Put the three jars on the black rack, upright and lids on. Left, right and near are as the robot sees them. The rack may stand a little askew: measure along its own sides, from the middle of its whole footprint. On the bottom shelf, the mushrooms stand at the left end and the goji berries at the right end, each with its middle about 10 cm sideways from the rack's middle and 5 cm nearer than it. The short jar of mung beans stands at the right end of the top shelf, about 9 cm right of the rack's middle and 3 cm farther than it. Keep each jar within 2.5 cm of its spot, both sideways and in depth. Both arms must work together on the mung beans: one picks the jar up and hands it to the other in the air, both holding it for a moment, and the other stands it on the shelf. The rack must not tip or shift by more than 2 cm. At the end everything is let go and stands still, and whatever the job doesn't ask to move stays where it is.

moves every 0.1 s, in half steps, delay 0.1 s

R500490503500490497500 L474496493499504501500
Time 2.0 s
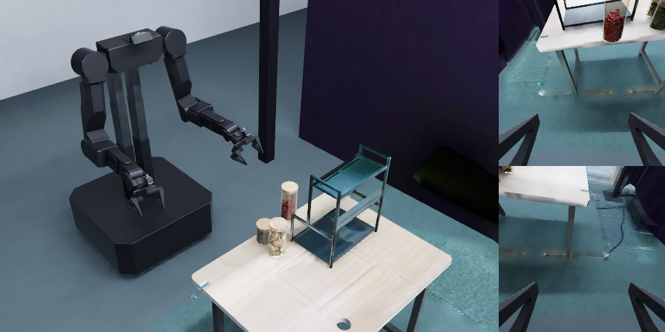C535 R413827633549553431425485435099e330804717 L514823724565550442429513431099e438804816

R500474503500482492500 L453494486497508500500
R487454502498472487500 L410486474494516500500
R483442506498462485500 L377482460492522503500
R477438501498462485500 L362472452490524502500
R479438499501462484500 L364468453490524502500
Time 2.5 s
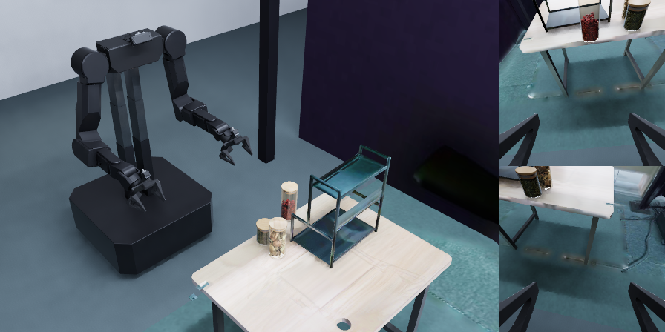C535 R415820637571549449444495418099e322801712 L498822720558549435422511439099e431805818

R483450498501470487500 L365468455489524503500
R487460493500480492500 L364468456490524505500
R494478492500490494500 L362470458490524505500
R497488486 L364468456490524505500
R499492486 L367470459492524506500
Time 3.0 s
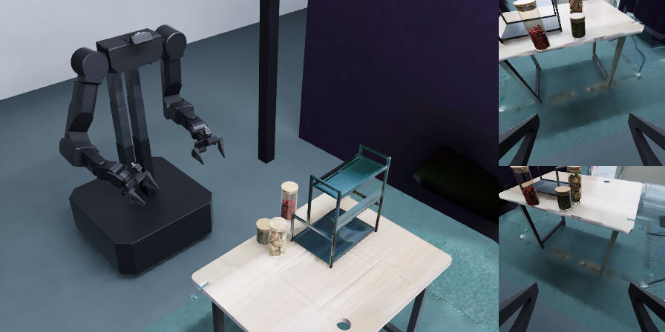C535 R412813639583544466462500407099e312795704 L465816710542546422411505455099e419806820

R500490489 L374470460490522505500e474502495
R500490489 L400474470493516505500e490502496
R500490489 L423482478496516502500
R498492490 L463488490497508500500
R498496493 L486496498
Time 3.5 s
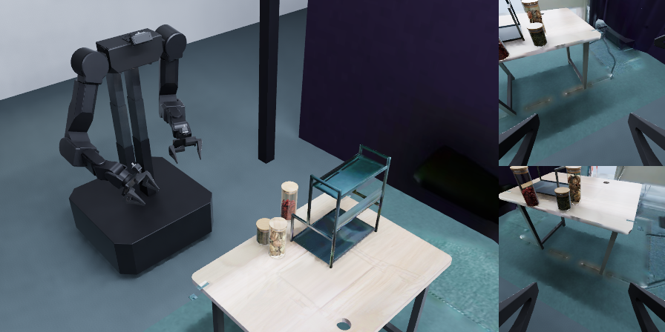C535 R412812638583543466462500408099e313795704 L442812702528543414405500469099e414807818

L493496499
L494496500
L494496500
L493496499
L494496497
L496498499
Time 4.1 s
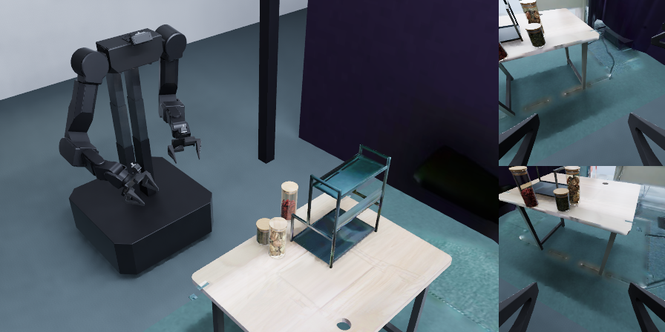C535 R412811638583543465462500408099e313795704 L441811702527543414405500470099e414807819

hold
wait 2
B504502499
B508505499
B512507500
B516509500
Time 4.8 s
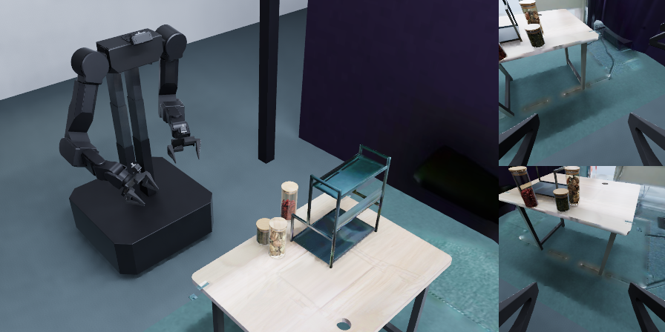C535 R413811637583543465462500408099e313795703 L441811702527543414405500470099e414807818

B517510500
B518511500
B518511500
B518511500
B518511500
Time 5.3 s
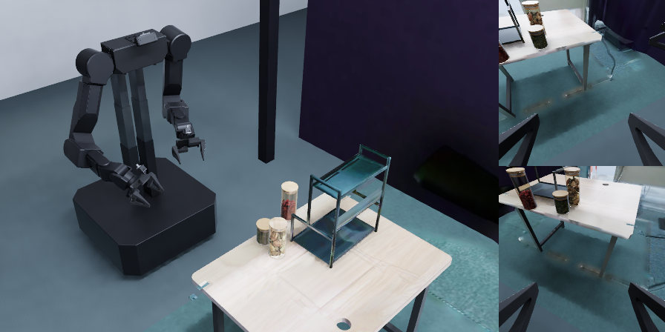C535 R418811636583543465462500408099e319795701 L446811700527543414405500470099e419807816

B518511500
B517511500
B517511500
B517511500
B517511500
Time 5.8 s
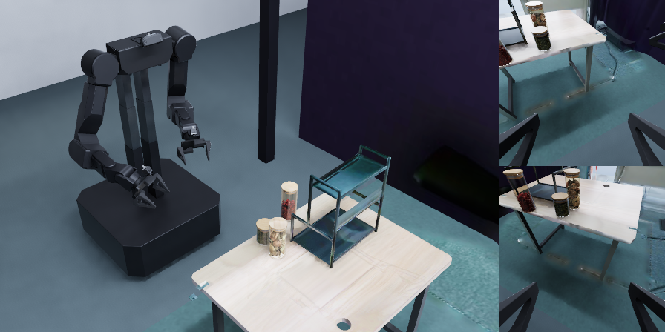C535 R424811634583543465462500408099e324795700 L452811698527543414405500470099e425807814

B518511500
B518511500
B518511500
B518511500
B518511500
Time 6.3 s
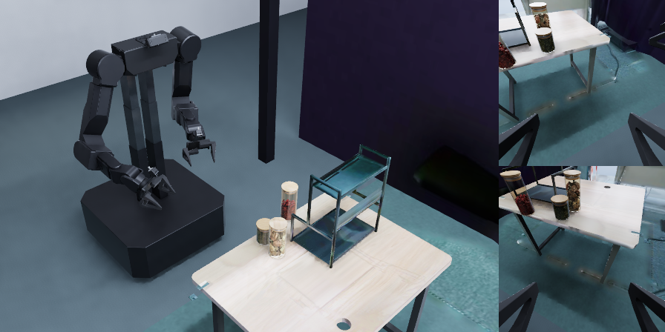C535 R430811632583543465462500408099e331795697 L458811696527543414405500470099e431807812

B518511500
B517511500
B517511500
B517511500
B517511500
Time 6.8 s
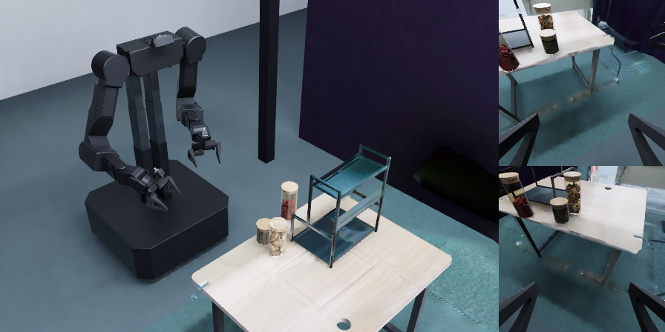C535 R436811630583543465462500408099e337795695 L464811694527543414405500470099e437807810

B518510500
B518510500
B518511500
B518511500
B518511500
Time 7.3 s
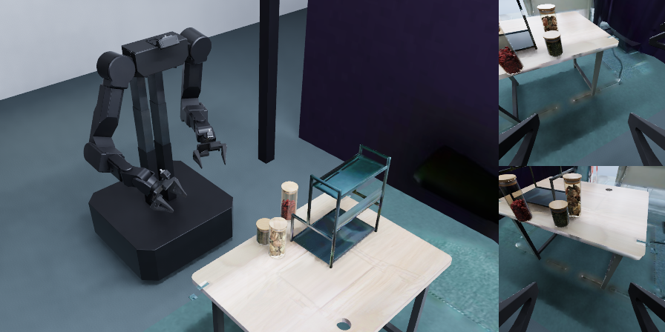C535 R442811628583543465462500408099e342795693 L470811692527543414405500470099e443807808

B517511500
B517511500
B517511500
B517511500
B518511500
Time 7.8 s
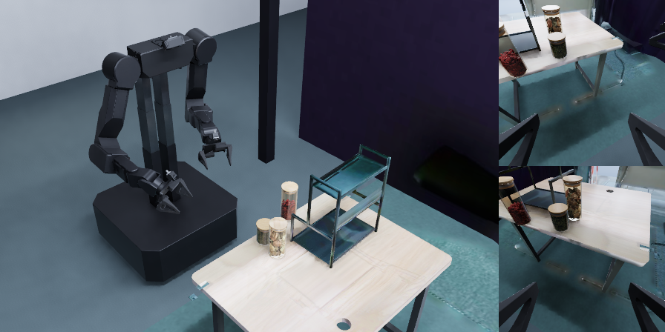C535 R447811626583543465462500408099e348795692 L475811690527543414405500470099e448807807

B518511500
B518511500
B518511500
B518511500
B518511500
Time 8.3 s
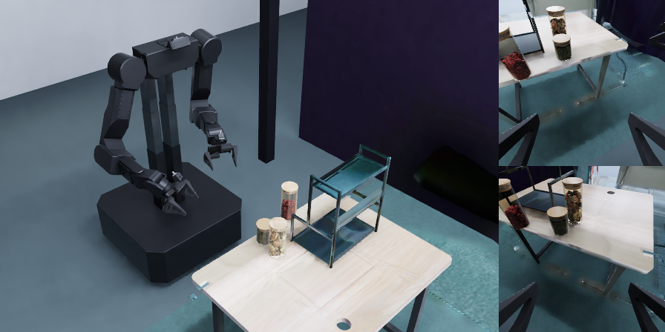C535 R454811624583543465462500408099e354795689 L482811688527543414405500470099e455807804

B517510500
B517510500
B517510500
B517511500
B518511500
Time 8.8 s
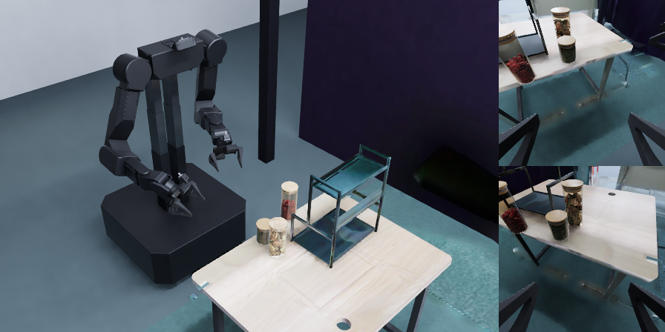C535 R460811622583543465462500408099e360795687 L488811686527543414405500470099e461807802

B518511500
B518511500
B518511500
B518511500
B517511500
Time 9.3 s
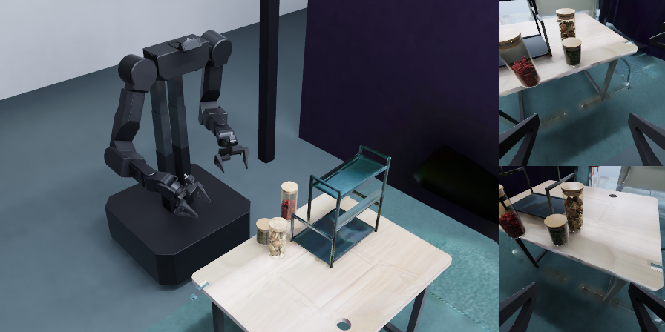C535 R465811620583543465462500408099e366795686 L493811684527543414405500470099e466807801

B517511500
B517511500
B517511500
B518511500
B518511500
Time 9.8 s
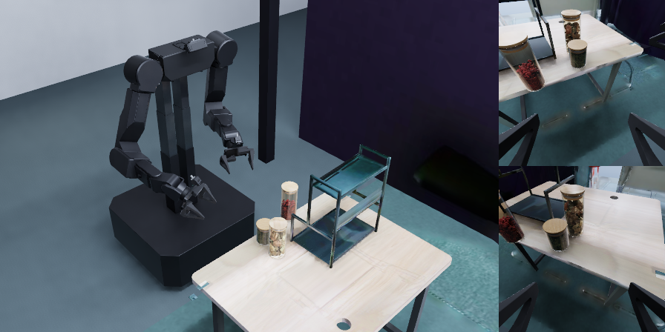C535 R472811618583543465462500408099e372795684 L500811682527543414405500470099e473807798

B518511500
B518511500
B518511500
B518511500
B517511500
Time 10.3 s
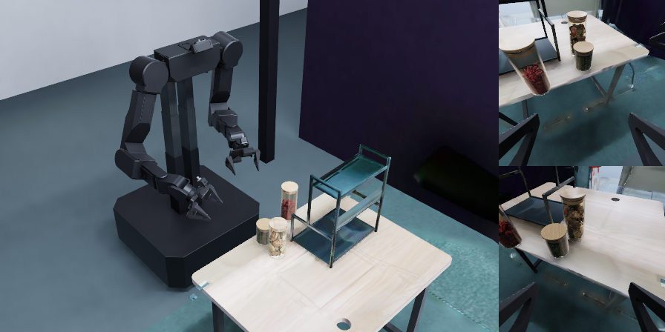C535 R478811616583543465462500408099e378795682 L506811680527543414405500470099e479807796

B517511500
B517510500
B517510500
B518510500
B518511500
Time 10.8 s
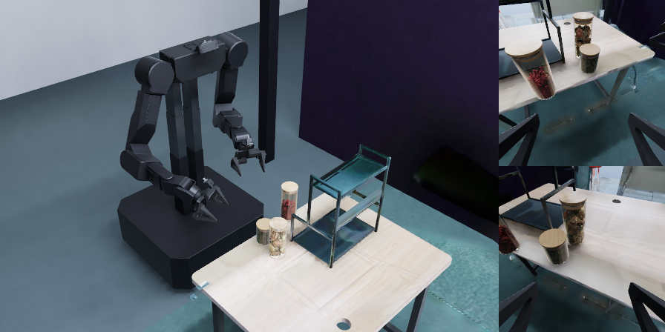C535 R484811614583543465462500408099e384795680 L512811678527543414405500470099e485807794

B518511500
B518511500
B518511500
B517511500
B517511500
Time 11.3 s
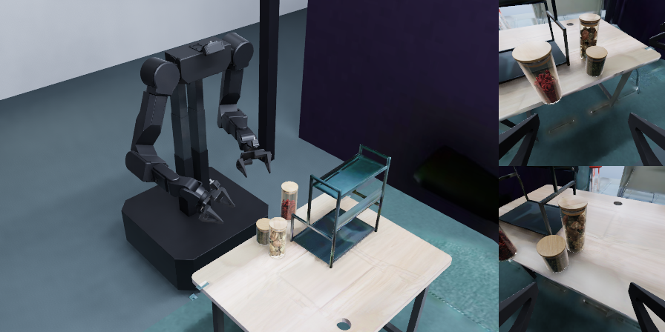C535 R490811612583543465462500408099e390795677 L518811676527543414405500470099e491807792

B517511500
B518511500
B518511500
B518511500
B518511500
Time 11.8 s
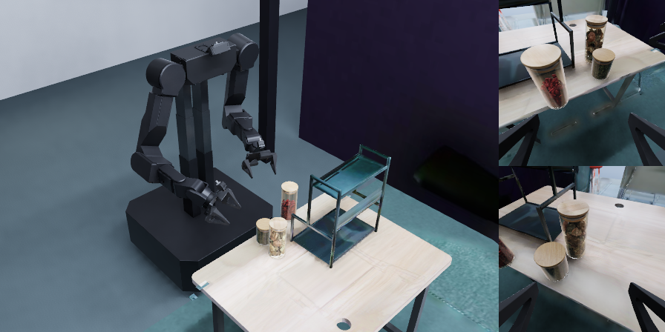C535 R495811610583543465462500408099e395795676 L523811674527543414405500470099e496807791

B518511500
B517511500
B517511500
B517511500
B517511500
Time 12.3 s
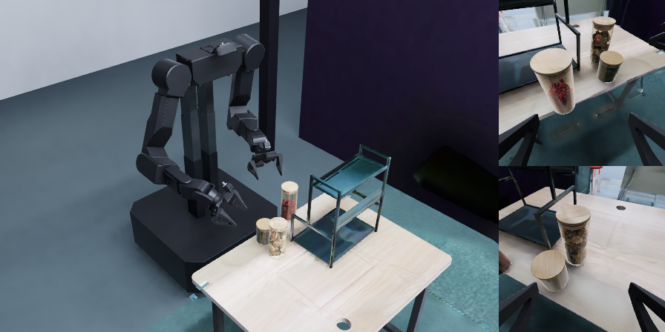C535 R501811608583543465462500408099e402795674 L530811672527543414405500470099e502807788

B518511500
B518510500
B518510500
B518511500
B518511500
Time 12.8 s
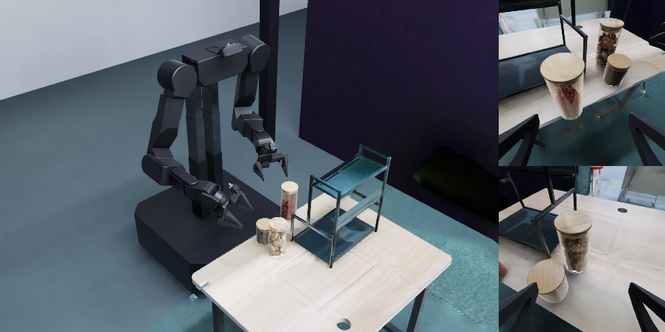C535 R507811606583543465462500408099e408795672 L535811670527543414405500470099e508807786

B513509500
B509506500
B505503500
hold
hold
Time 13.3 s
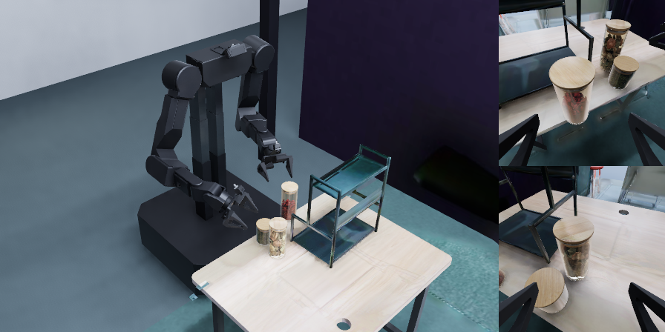C535 R511811604583543465462500408099e412795670 L539811669527543414405500470099e512807785

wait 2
R525506496 L511510485
R551512492 L521518471
R583518489 L533532452
R600528497503498500500 L541544443
R593536496 L534548442e547500446
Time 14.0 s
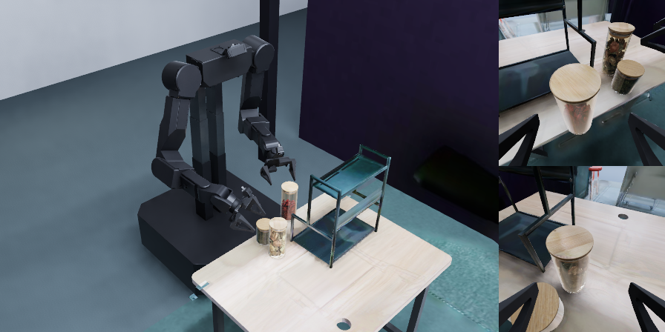C535 R521813601583542464461498408099e420795666 L543813663527541413404501471099e516807780

R579538491 L523546445504498504500e544498449
R563538487 L509542451506502500500
R558538490 L504542457
R535526500504500501477 L500532476504500501477
R517516508504500501477 L494518486503500503477e509498487
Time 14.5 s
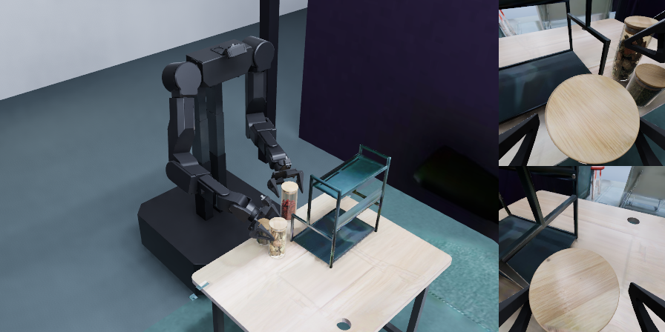C535 R536818596583543464461498408094e434795660 L550819652528542414405501469093e524807770

R508510512503500500487 L491510492503502503488e508500494
R506510511 L493510493
R508510512 L500510497
R506508511 L499512499
R503506506501498501460 L500508500503500500460
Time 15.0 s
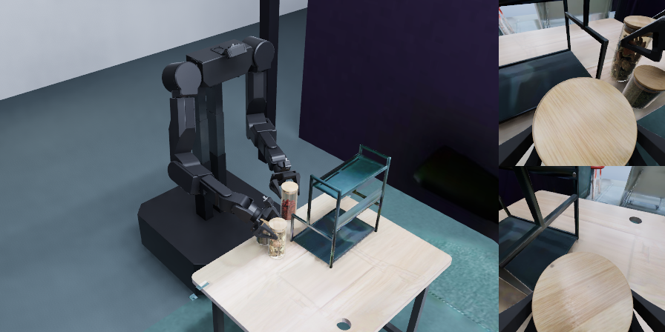C535 R537819596583543465461499408075e436795660 L549820650528542414405499469074e525806769

R500504503500498500460 L499504499500500500460
R499504501500500500460 L499502499500500500460
R499506501501500501460 L500504500500500500460
R500502500500500500460 L499504499500500500460
R500476500 L500478500
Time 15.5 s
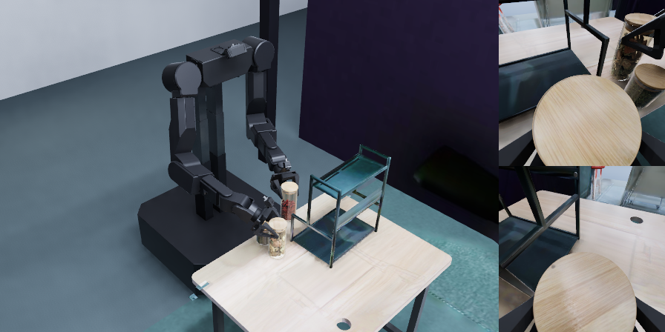C535 R538819597583543465461500408065e436795660 L549820650528542414405499469065e525806769

R500452500 L497452500
R501426499 L499428501
R504406496495500493490 L500408497491500498490e522496493
R501426493494500492490 L503420494487500496490e524496495
R502452491494500492490 L500440489486504495490
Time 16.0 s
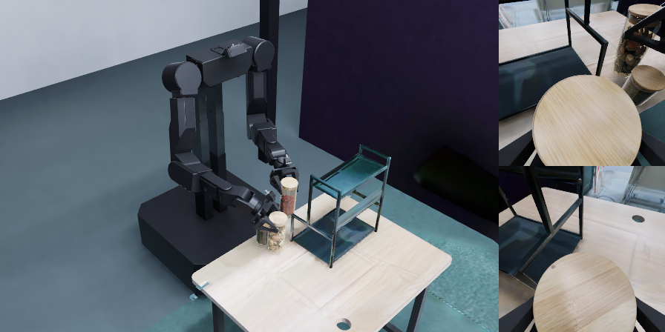C535 R538814599581548467462501407065e436795660 L548816652528549417405499468065e526806768

R501470490495502493490 L509472502494500497490
R501472490495502493490 L507482504
R500472492497502494490 L504478501494500497490
R498474490496502496490 L506476500494500497490
R501476493497500494490 L504480501
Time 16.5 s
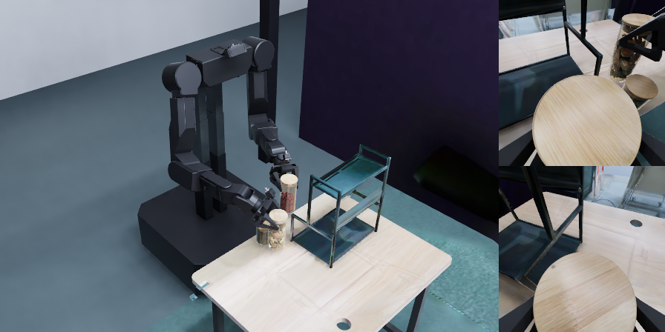C535 R538810598582546466462500408065e436795660 L548810650527545415405499470065e528806767

R501486496 L503486500
R500490494 L503492500
R501492496 L503496500
R501492496
R500496497
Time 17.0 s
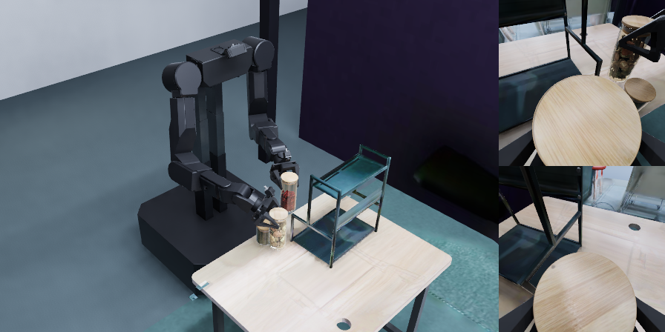C535 R538808598583544466462500408065e436795660 L548808650527543414405499470065e528806767

hold
hold
hold
L513502474500502500490
L528502449500506500490
L551506409501512499490
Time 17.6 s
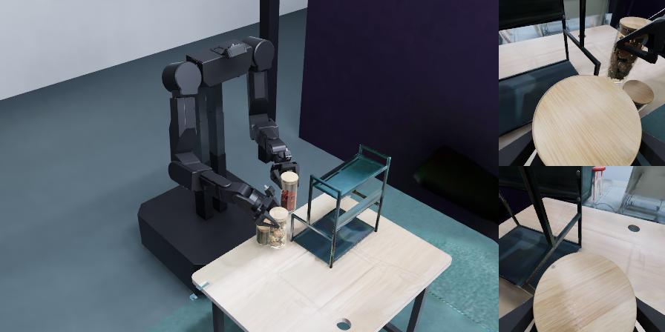C535 R538808598583544466462500408065e436795660 L549807647525542413404499472065e531805764

L567518388503514500490
L580528381506512500490
L577534384509512502490e586430392
L553542407509510505490e566436411
L531548431510508501490
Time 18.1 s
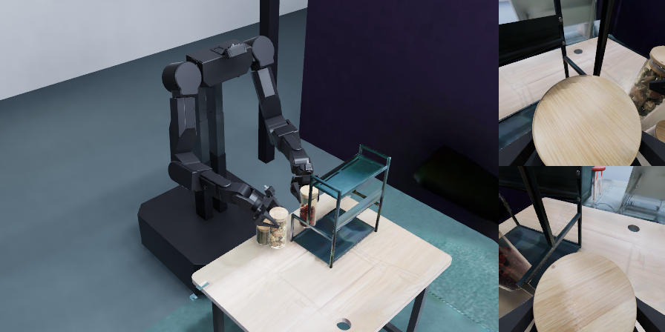C535 R538808598583544466462500408065e436795660 L567805621514539409401500485065e550794743

L503556467509504502490
L484560488509502505490
L477548498506502505490
L479536497
L477534495e500498494
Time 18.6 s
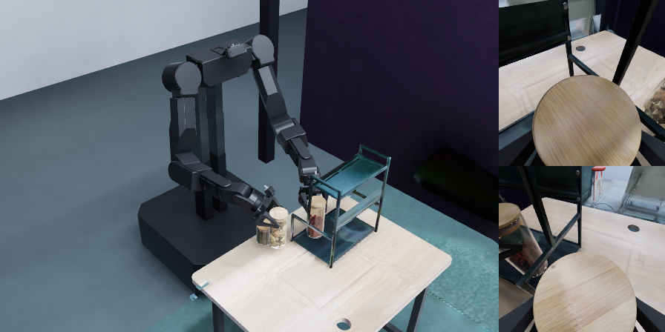C535 R538808598583544466462500408065e436795660 L572812615513542410401501486065e555788736

L476536497e501496493
L483534498504504498490
L496526499
L499522499
L496520499
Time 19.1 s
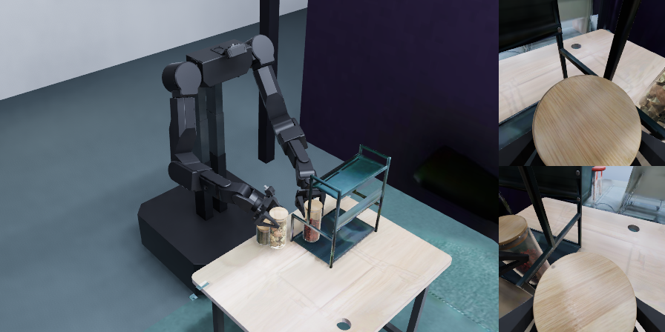C535 R538808598583544466462500408065e436795660 L569815614511541410401499488065e556787735

L494516500504500501518
L494514500504500501518
R502476504 L494512500503500500516
R505448507 L493514502
R512398514 L493508526e510508525
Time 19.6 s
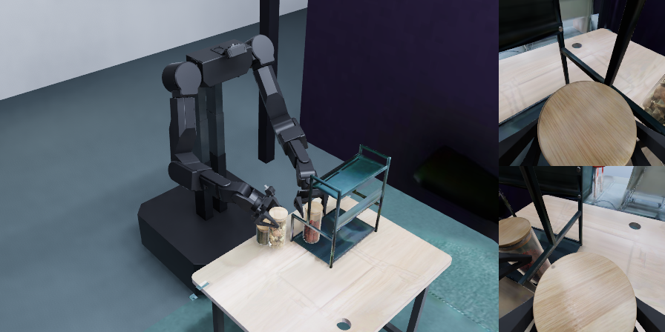C535 R538808598582546467462501408065e436795660 L569815614511542410401500488081e556787735

R518364519496498496490 L495498550e513518550
R532354543493494490490 L495476582501504496500
R543366566491492489490 L499474605501504499500
R551426611497484492490 L498462618496524499519
R556466635498480493490 L509454621493540499519
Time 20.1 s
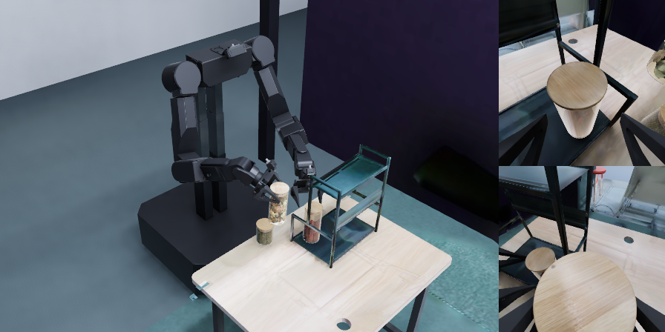C535 R539782605582546466463499407065e440795660 L564811628504543410400498495085e560790749

R560504646501480496490 L541460634496544496511
R558532647501480499490 L546464636496546496500
R578546625503482500490 L540470631498548496500
R597546604503484500490 L539468627500550497500
R620554573504488498490 L541466618498548496500
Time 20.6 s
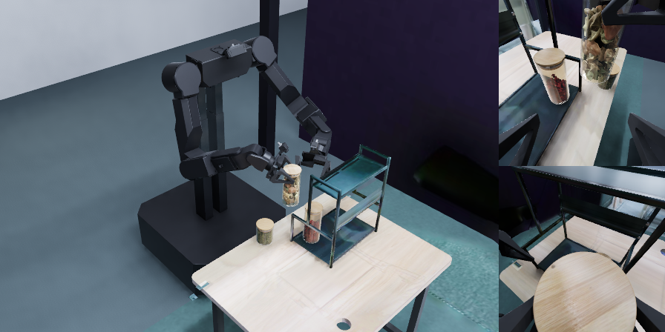C535 R554784635588543478477498403065e448800671 L566800661460537416410498543099e578781776

R630564547504490501490 L542482614503544497500
R635566530504492504490 L537502590506530500500
R636564526503492503490 L531504564506518500500
R632568530503492506490e593456471 L520506532504508501500
R626574531505492507490e596446468 L518512510
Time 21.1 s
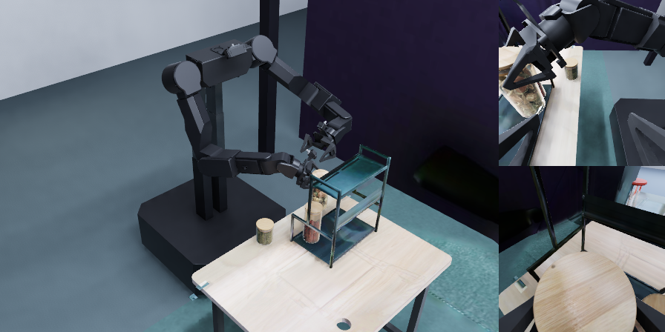C535 R583797643590540484482499402065e467796672 L570792683434535434430501571099e589767785

R596572528502492507490 L511514502
R572568525503496508490 L510514504
R538564524502496507490 L509514502
R521554516500496506490e522482488 L509514502
R510530512e511488488 L506512503e506490503
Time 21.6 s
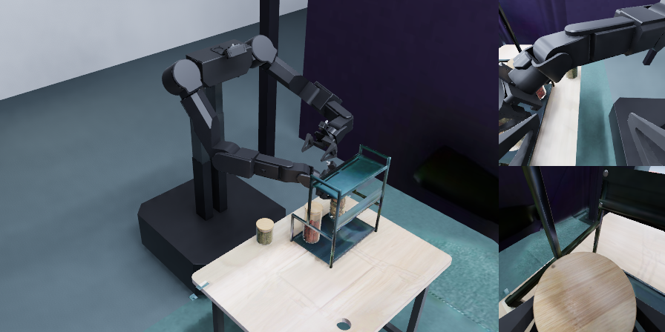C535 R600812646590542487485501401065e481788668 L571793684434536434429500571099e589766785

R509508508 L503506503e506490503
R506496497 L506504505
R506494497 L506496500
R504496498 L503498497
R504498498
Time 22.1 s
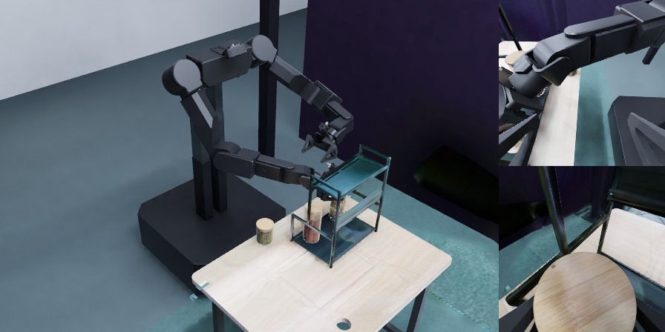C535 R601815648589543489487501401065e482787667 L572794684434537434429499570099e590765786

R504496498
hold
hold
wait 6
R500510503
R500516503
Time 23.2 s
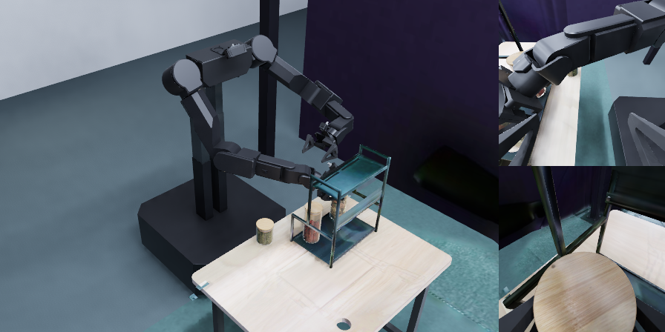C535 R602814647589543488487500401065e482787667 L572794684434536434429499570099e590765786

R499514501501500501518
R499506501501500501518
R500500503501500499516
Re498496490
R476492503e473510489
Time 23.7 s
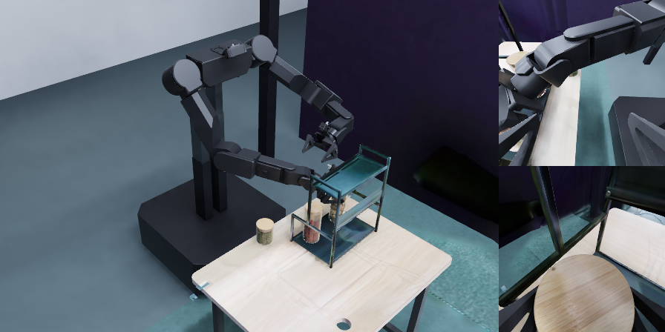C535 R601816647589544488487500401080e482786666 L572794684434537434429499570099e590765786

R450484498
R416470497
R393478511
R378482503502498491519
R372482486501494487519
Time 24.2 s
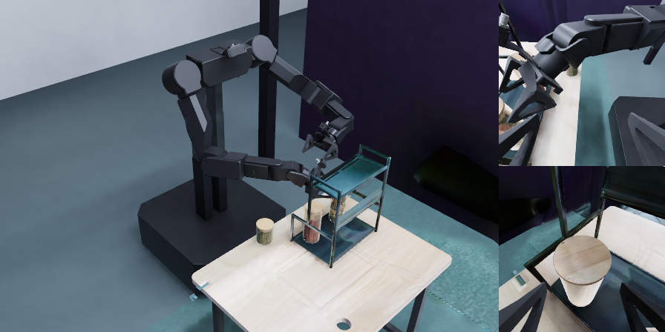C535 R590810648589545489488498401080e470792665 L572794685435537434429499570099e590765786

R363494466499494489512
R360502467500494489500
R361508471501494490500
R362510474502494491500
R363516466502494491500
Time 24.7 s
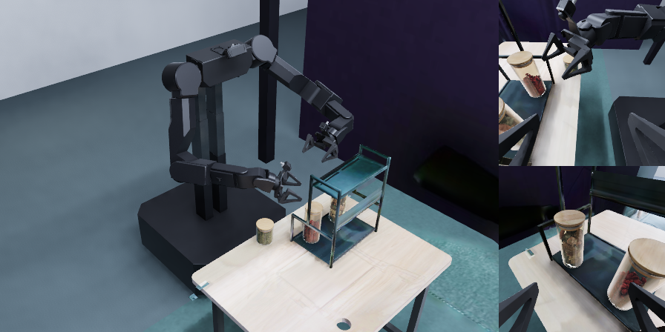C535 R556808642594534496496499400098e436795661 L572794685435537434429499570099e590765786

R364522462502494491500
R369538453503494494500
R372550448503494494500
R375568438504496496500
R377582430506498500500
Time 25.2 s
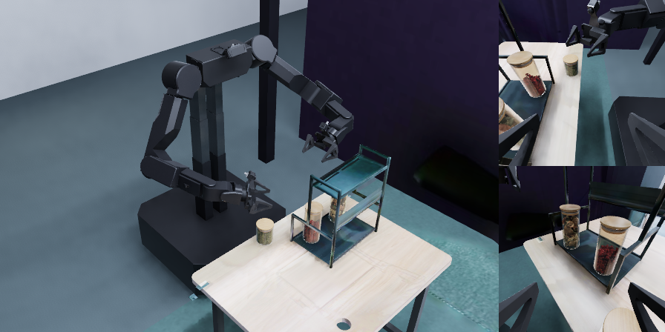C535 R529809634597523505506497400098e411787657 L572794685435537434429499570099e590765786

R378586429507498501500
R379582427506498500500
R395574434504500501500
R418560441504502501500
R466542463
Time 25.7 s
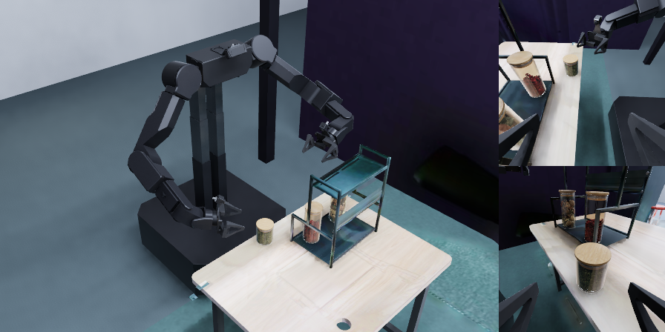C535 R501825619598515513513498401098e402778650 L572794685435537434429499570099e590765786

R499538475503502503500
R531524493
R554518503
R539514514
R513510509
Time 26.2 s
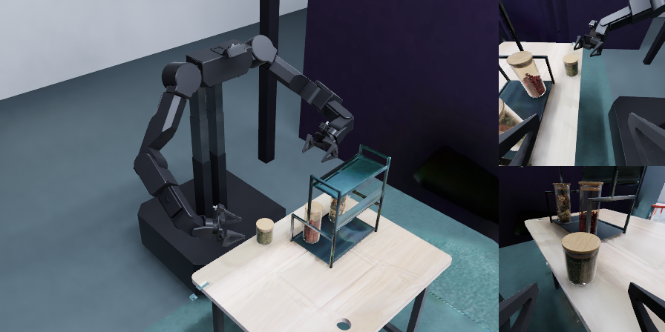C535 R503830614598515513514499401098e409777646 L572794685435537434429499570099e590765786

R496510502
R494508500
R494508500
R494508500
R496508502
R497506503
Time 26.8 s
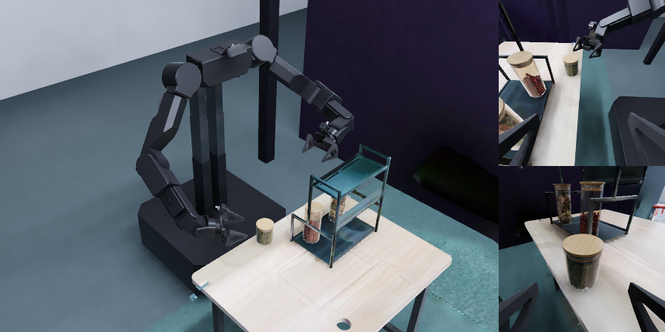C535 R505830615598515513514499401098e410778647 L572794685435537434429499570099e590765786

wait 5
R499504501
R499504501
hold
hold
hold
R526506505
R553512508
R587512515
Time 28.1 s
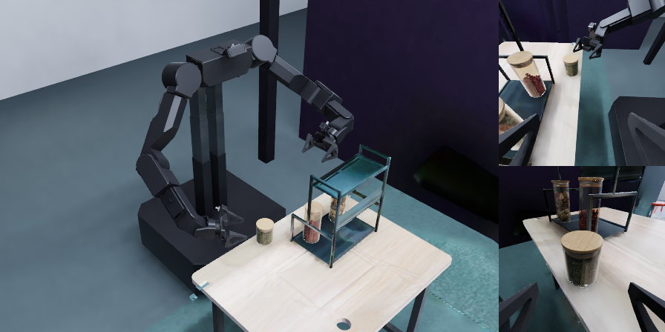C535 R505832615598516512513499401098e410779647 L572794685435537434429499570099e590765786

R608506512
R595498505
R575498501
R540500498500500500477 Le507490501
R521496495499500499477 Le507490501
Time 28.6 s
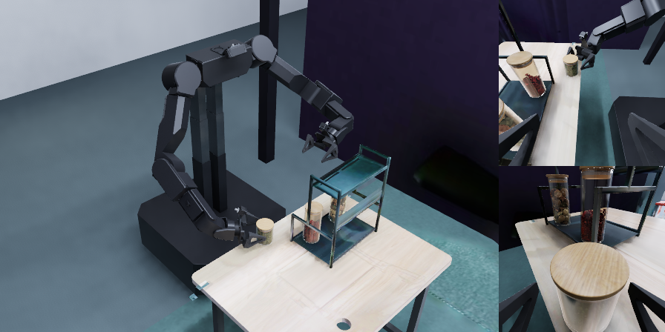C535 R522836619598515513513501401098e425784647 L572794684434537434429499570099e590765786

R511490494499500499487 L499502504
R510490495
R511486494 L496496499
R511486494
R511486494498500496460
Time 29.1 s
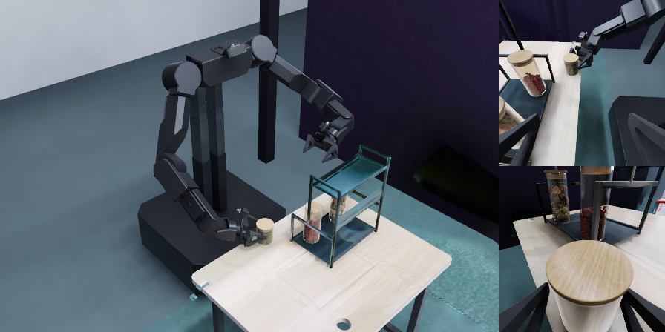C535 R524837618598517512512501401074e426784647 L573794685435537434428499570099e591764786

R508490497500500497460
R504498501499500499460
R504498501499500499460
R504498504501500499460
R504474504
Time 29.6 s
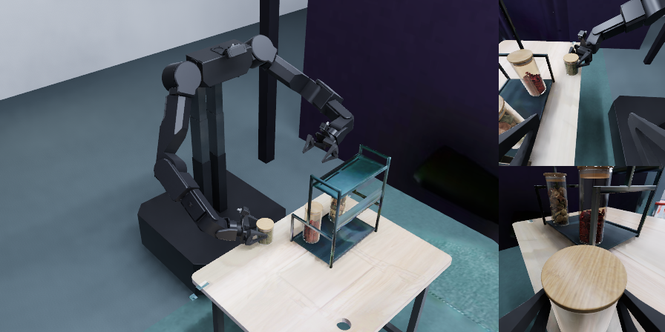C535 R525836618598516512512500401065e426784646 L573794685435537434428499570099e591763786

R503452503500498500490
R511422526497486494490
R513418545496476496490
R529420569497466494490
R542428587497458497490
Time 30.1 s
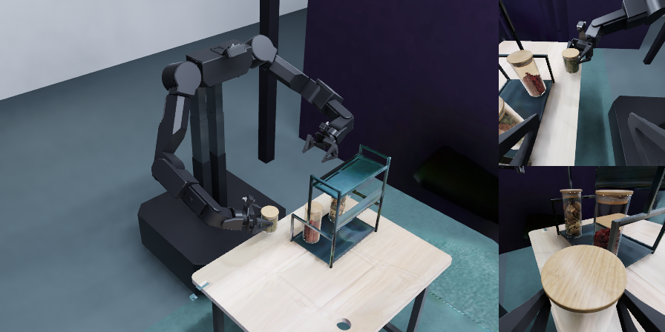C535 R529824626596516524524502403065e425783646 L572794685435537434429499570099e591764786

R555426594496454496490 L484512482
R565416595497454492490 L467522465
R565422597500454492490 L436536439
R557432595500456494490 L408546419499504504500
R541448570500468497490 L410540429497506506500
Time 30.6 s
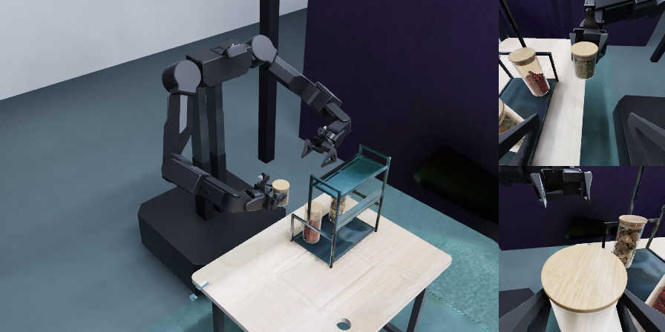C535 R541809650578516560560502420065e436780641 L569798678438539432427501568099e589766782

R532460551498478496490 L433538449500504506500
R514480523500488497490 L468526476
R507488507 L490518491
R503494497 L496514496
R503498497 L494514497
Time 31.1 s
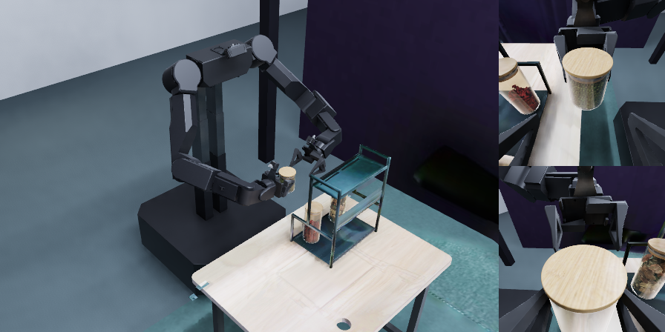C535 R546803659569515571571501430065e445779640 L559802669435537433429502570099e585772774

L491510498
R503498497 L493506499
hold
hold
hold
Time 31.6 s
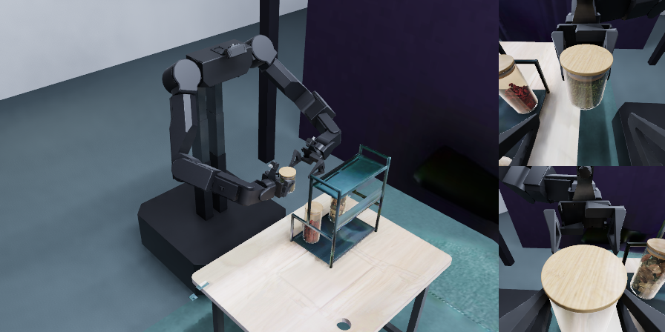C535 R546803659569515571571501430065e445778640 L558803669435537434428500570099e585774773

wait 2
L484510485
L469520472
L449532458
L439538454
L450532462
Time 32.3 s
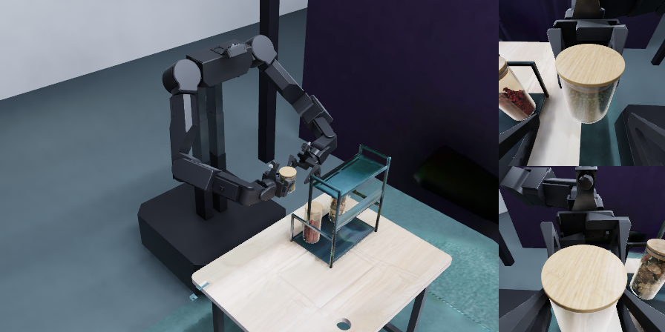C535 R547802659569515571571501430065e445778640 L552807663436537433428501569099e582777768

L465522476
L482518484
L485516486
L488510492
L494504497
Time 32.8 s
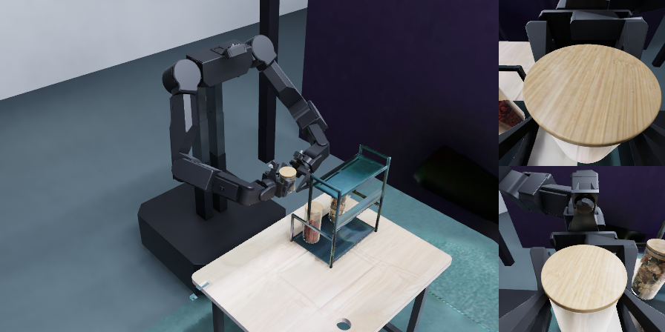C535 R547802659569515571571501430065e445778640 L545811657435537433428500569099e578780762

L501504501
L501504501
hold
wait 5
L501502501501500499460
L501502501501500499460
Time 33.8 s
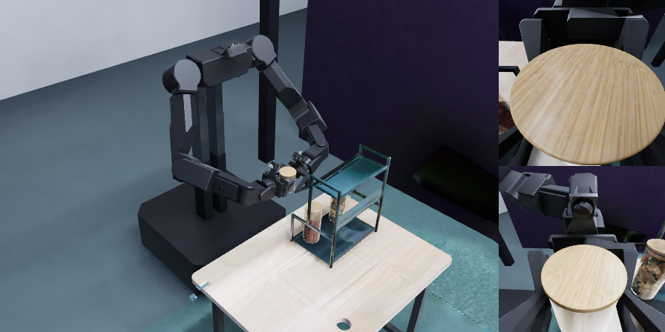C535 R547802659569515571571501430065e445778640 L544812656435537434428500570099e577780761

L500500500500500500460
L501500501500500500460
L501500501500500500460
L500500500500500500460
hold
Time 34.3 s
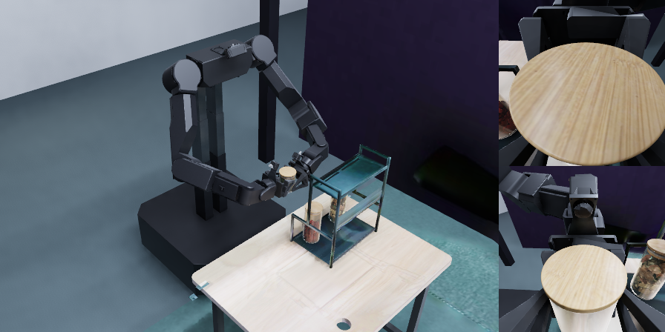C535 R547802659569515571571501430065e445778640 L544812656435537434428500570065e577780761

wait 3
R499500499500500500536
R497500497500500500536
R497502497499502501532
R497506500499502501512
R477504487
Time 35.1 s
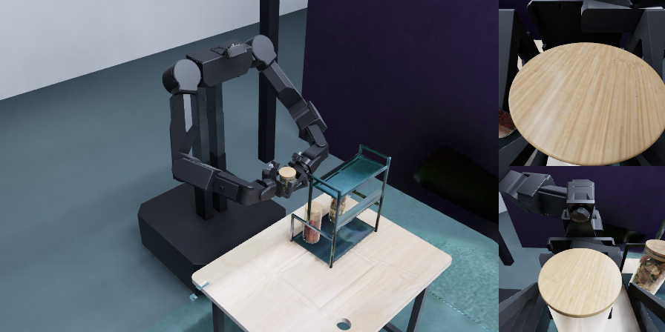C535 R547802658569515570571500430098e445778639 L544813657435538434428499570065e577780761

R459502471
R435500440497504503500e443464467
R419496414497512503500e423454462
R417498416495526506500 L509478487500492500490
R429498432499540504500 L516456474500484500490
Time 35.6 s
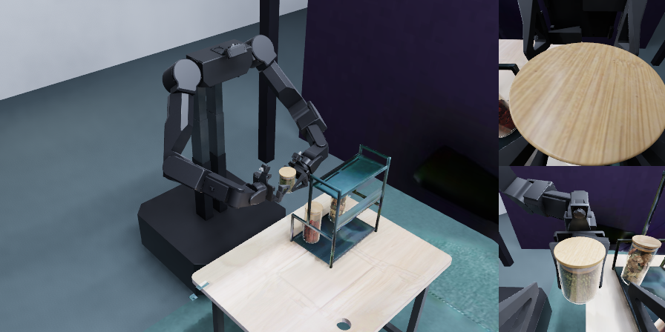C535 R538800650571513569570500428098e438773635 L544813657435538434428499570065e577780761

R425506455500544503500 L524410457494476500490
R419512458500548506500 L529380442492472500490
R432502467500538503500 L528360434489470500490
R448494480499524501500 L525352425487470499490
R473498494500512500500 L517342423484470499490
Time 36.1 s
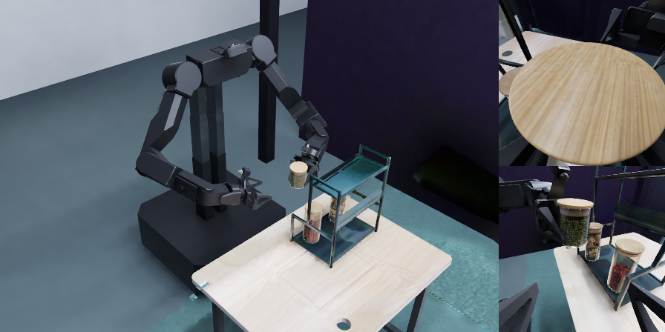C535 R524797632593514533533500406098e412773641 L555797645457543421411497546065e577780759

R480504504 L519342426487470499490
R485512505 L521348427489470500490
R486512503 L528350425487468499490
R486514503 L540372412489468498490
R489510500 L548396403490468499490
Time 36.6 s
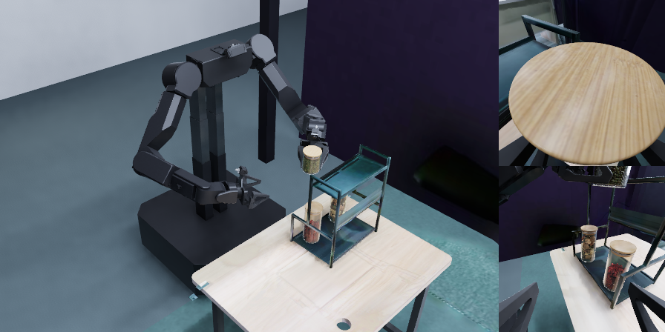C535 R523796632595513530530500405098e409773642 L565767627485541410401499516065e575776743

R493506499 L568450394497468500490e480452400
R496502499 L576494393500470503490e481450412
R497504500 L567530415503476506490
L551540438506482503490
L525542466504490501490
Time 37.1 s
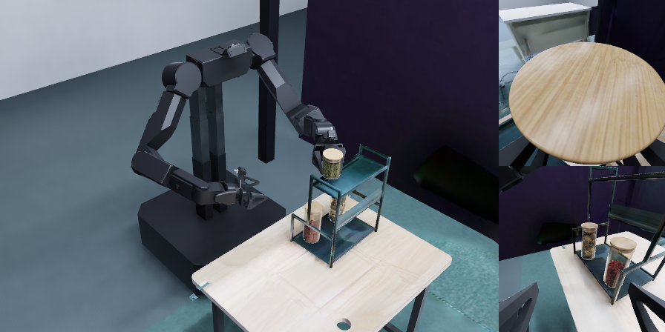C535 R521797631594514530530500405098e407773642 L581760605509537408400500491065e572766724

L502536480
L491518489
L490506493
L487498494
L485494492
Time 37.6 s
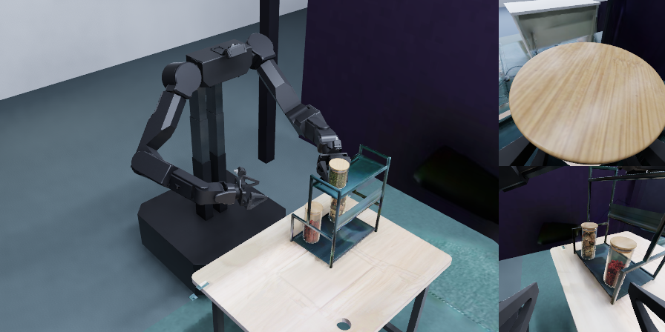C535 R521797631594514530530500405098e407773643 L585766602512539409401499486065e571765722

L485496492
L485496492
L488496495
L496496499
hold
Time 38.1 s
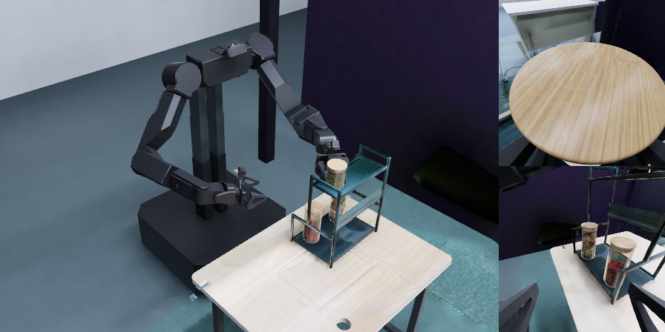C535 R521797631594514530530500405098e407773643 L583766601511539408401499487065e571765721

hold
L500504500
L500508500
L501510501500500500518
L500510503501500501518
L502510504501500501516
L502510504
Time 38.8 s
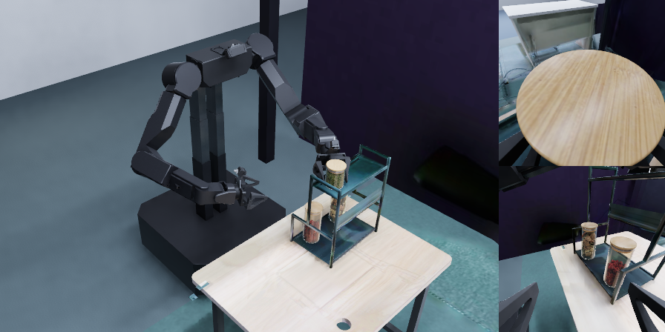C535 R521797631594514530530500405098e407773643 L583766601511537408401500488079e571765721

L504504525
L505496545
L499476572
L509472597
L508458607
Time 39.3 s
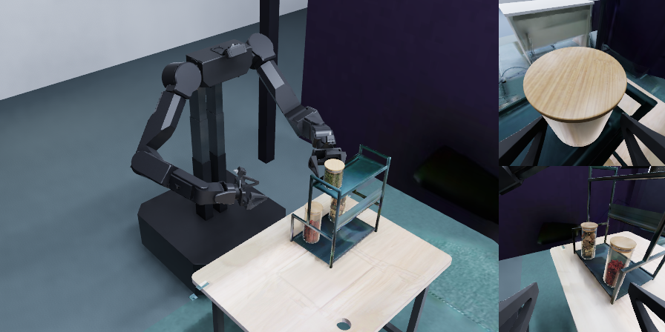C535 R521797631595514529530500404098e407773643 L579763608509540409401500490081e571769726

L499452605
L498456585493500499500
L502468566
L508488539
L508498521
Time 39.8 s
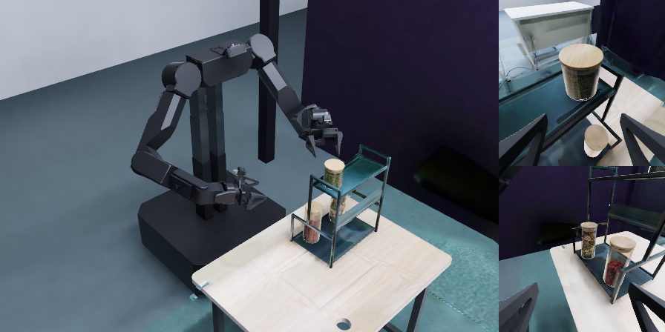C535 R521797631595514529530500404098e407773643 L578755627509537408401500490081e574776739

L512506511
L512508511
L512508511
L512508511
L510506509
L507504507
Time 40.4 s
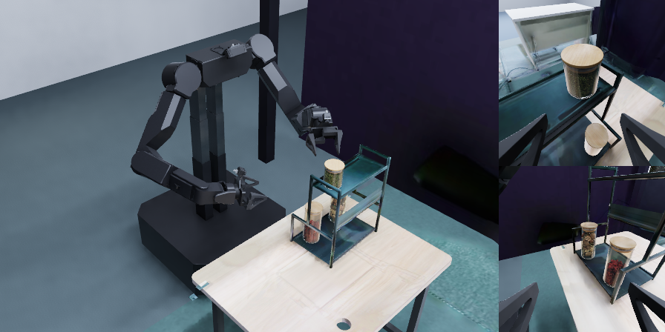C535 R521797631595514529530500404098e407773643 L578754628510537408401500490081e574776740

hold
hold
hold
hold
hold
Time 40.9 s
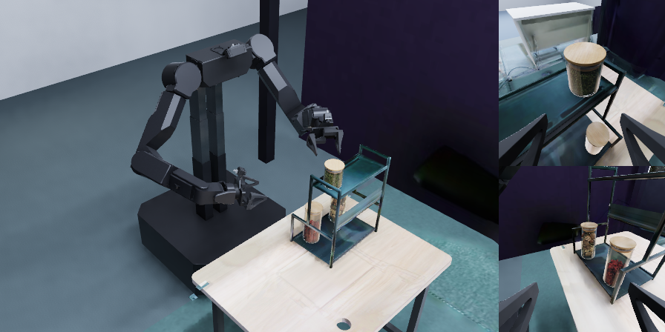C535 R521797631595514529530500404098e407773643 L579755629510537408401500489081e574776741

hold
hold
hold
hold
hold
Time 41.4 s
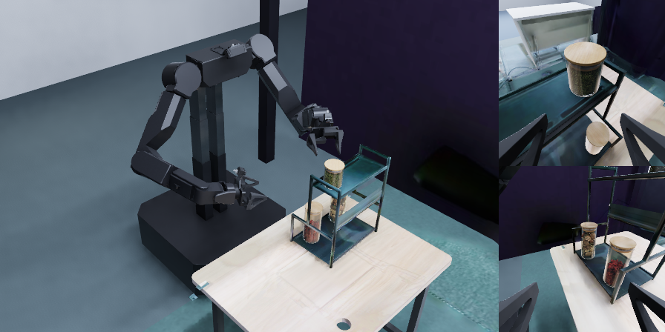C535 R521797631595514529530500404098e407773643 L579755629510537408401500489081e574776741

hold
hold
hold
hold
hold
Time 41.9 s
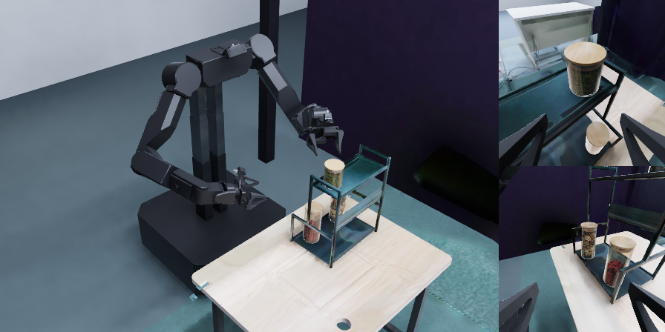C535 R521797631595514529530500404098e407773643 L579755629510537408401500489081e574776741

done
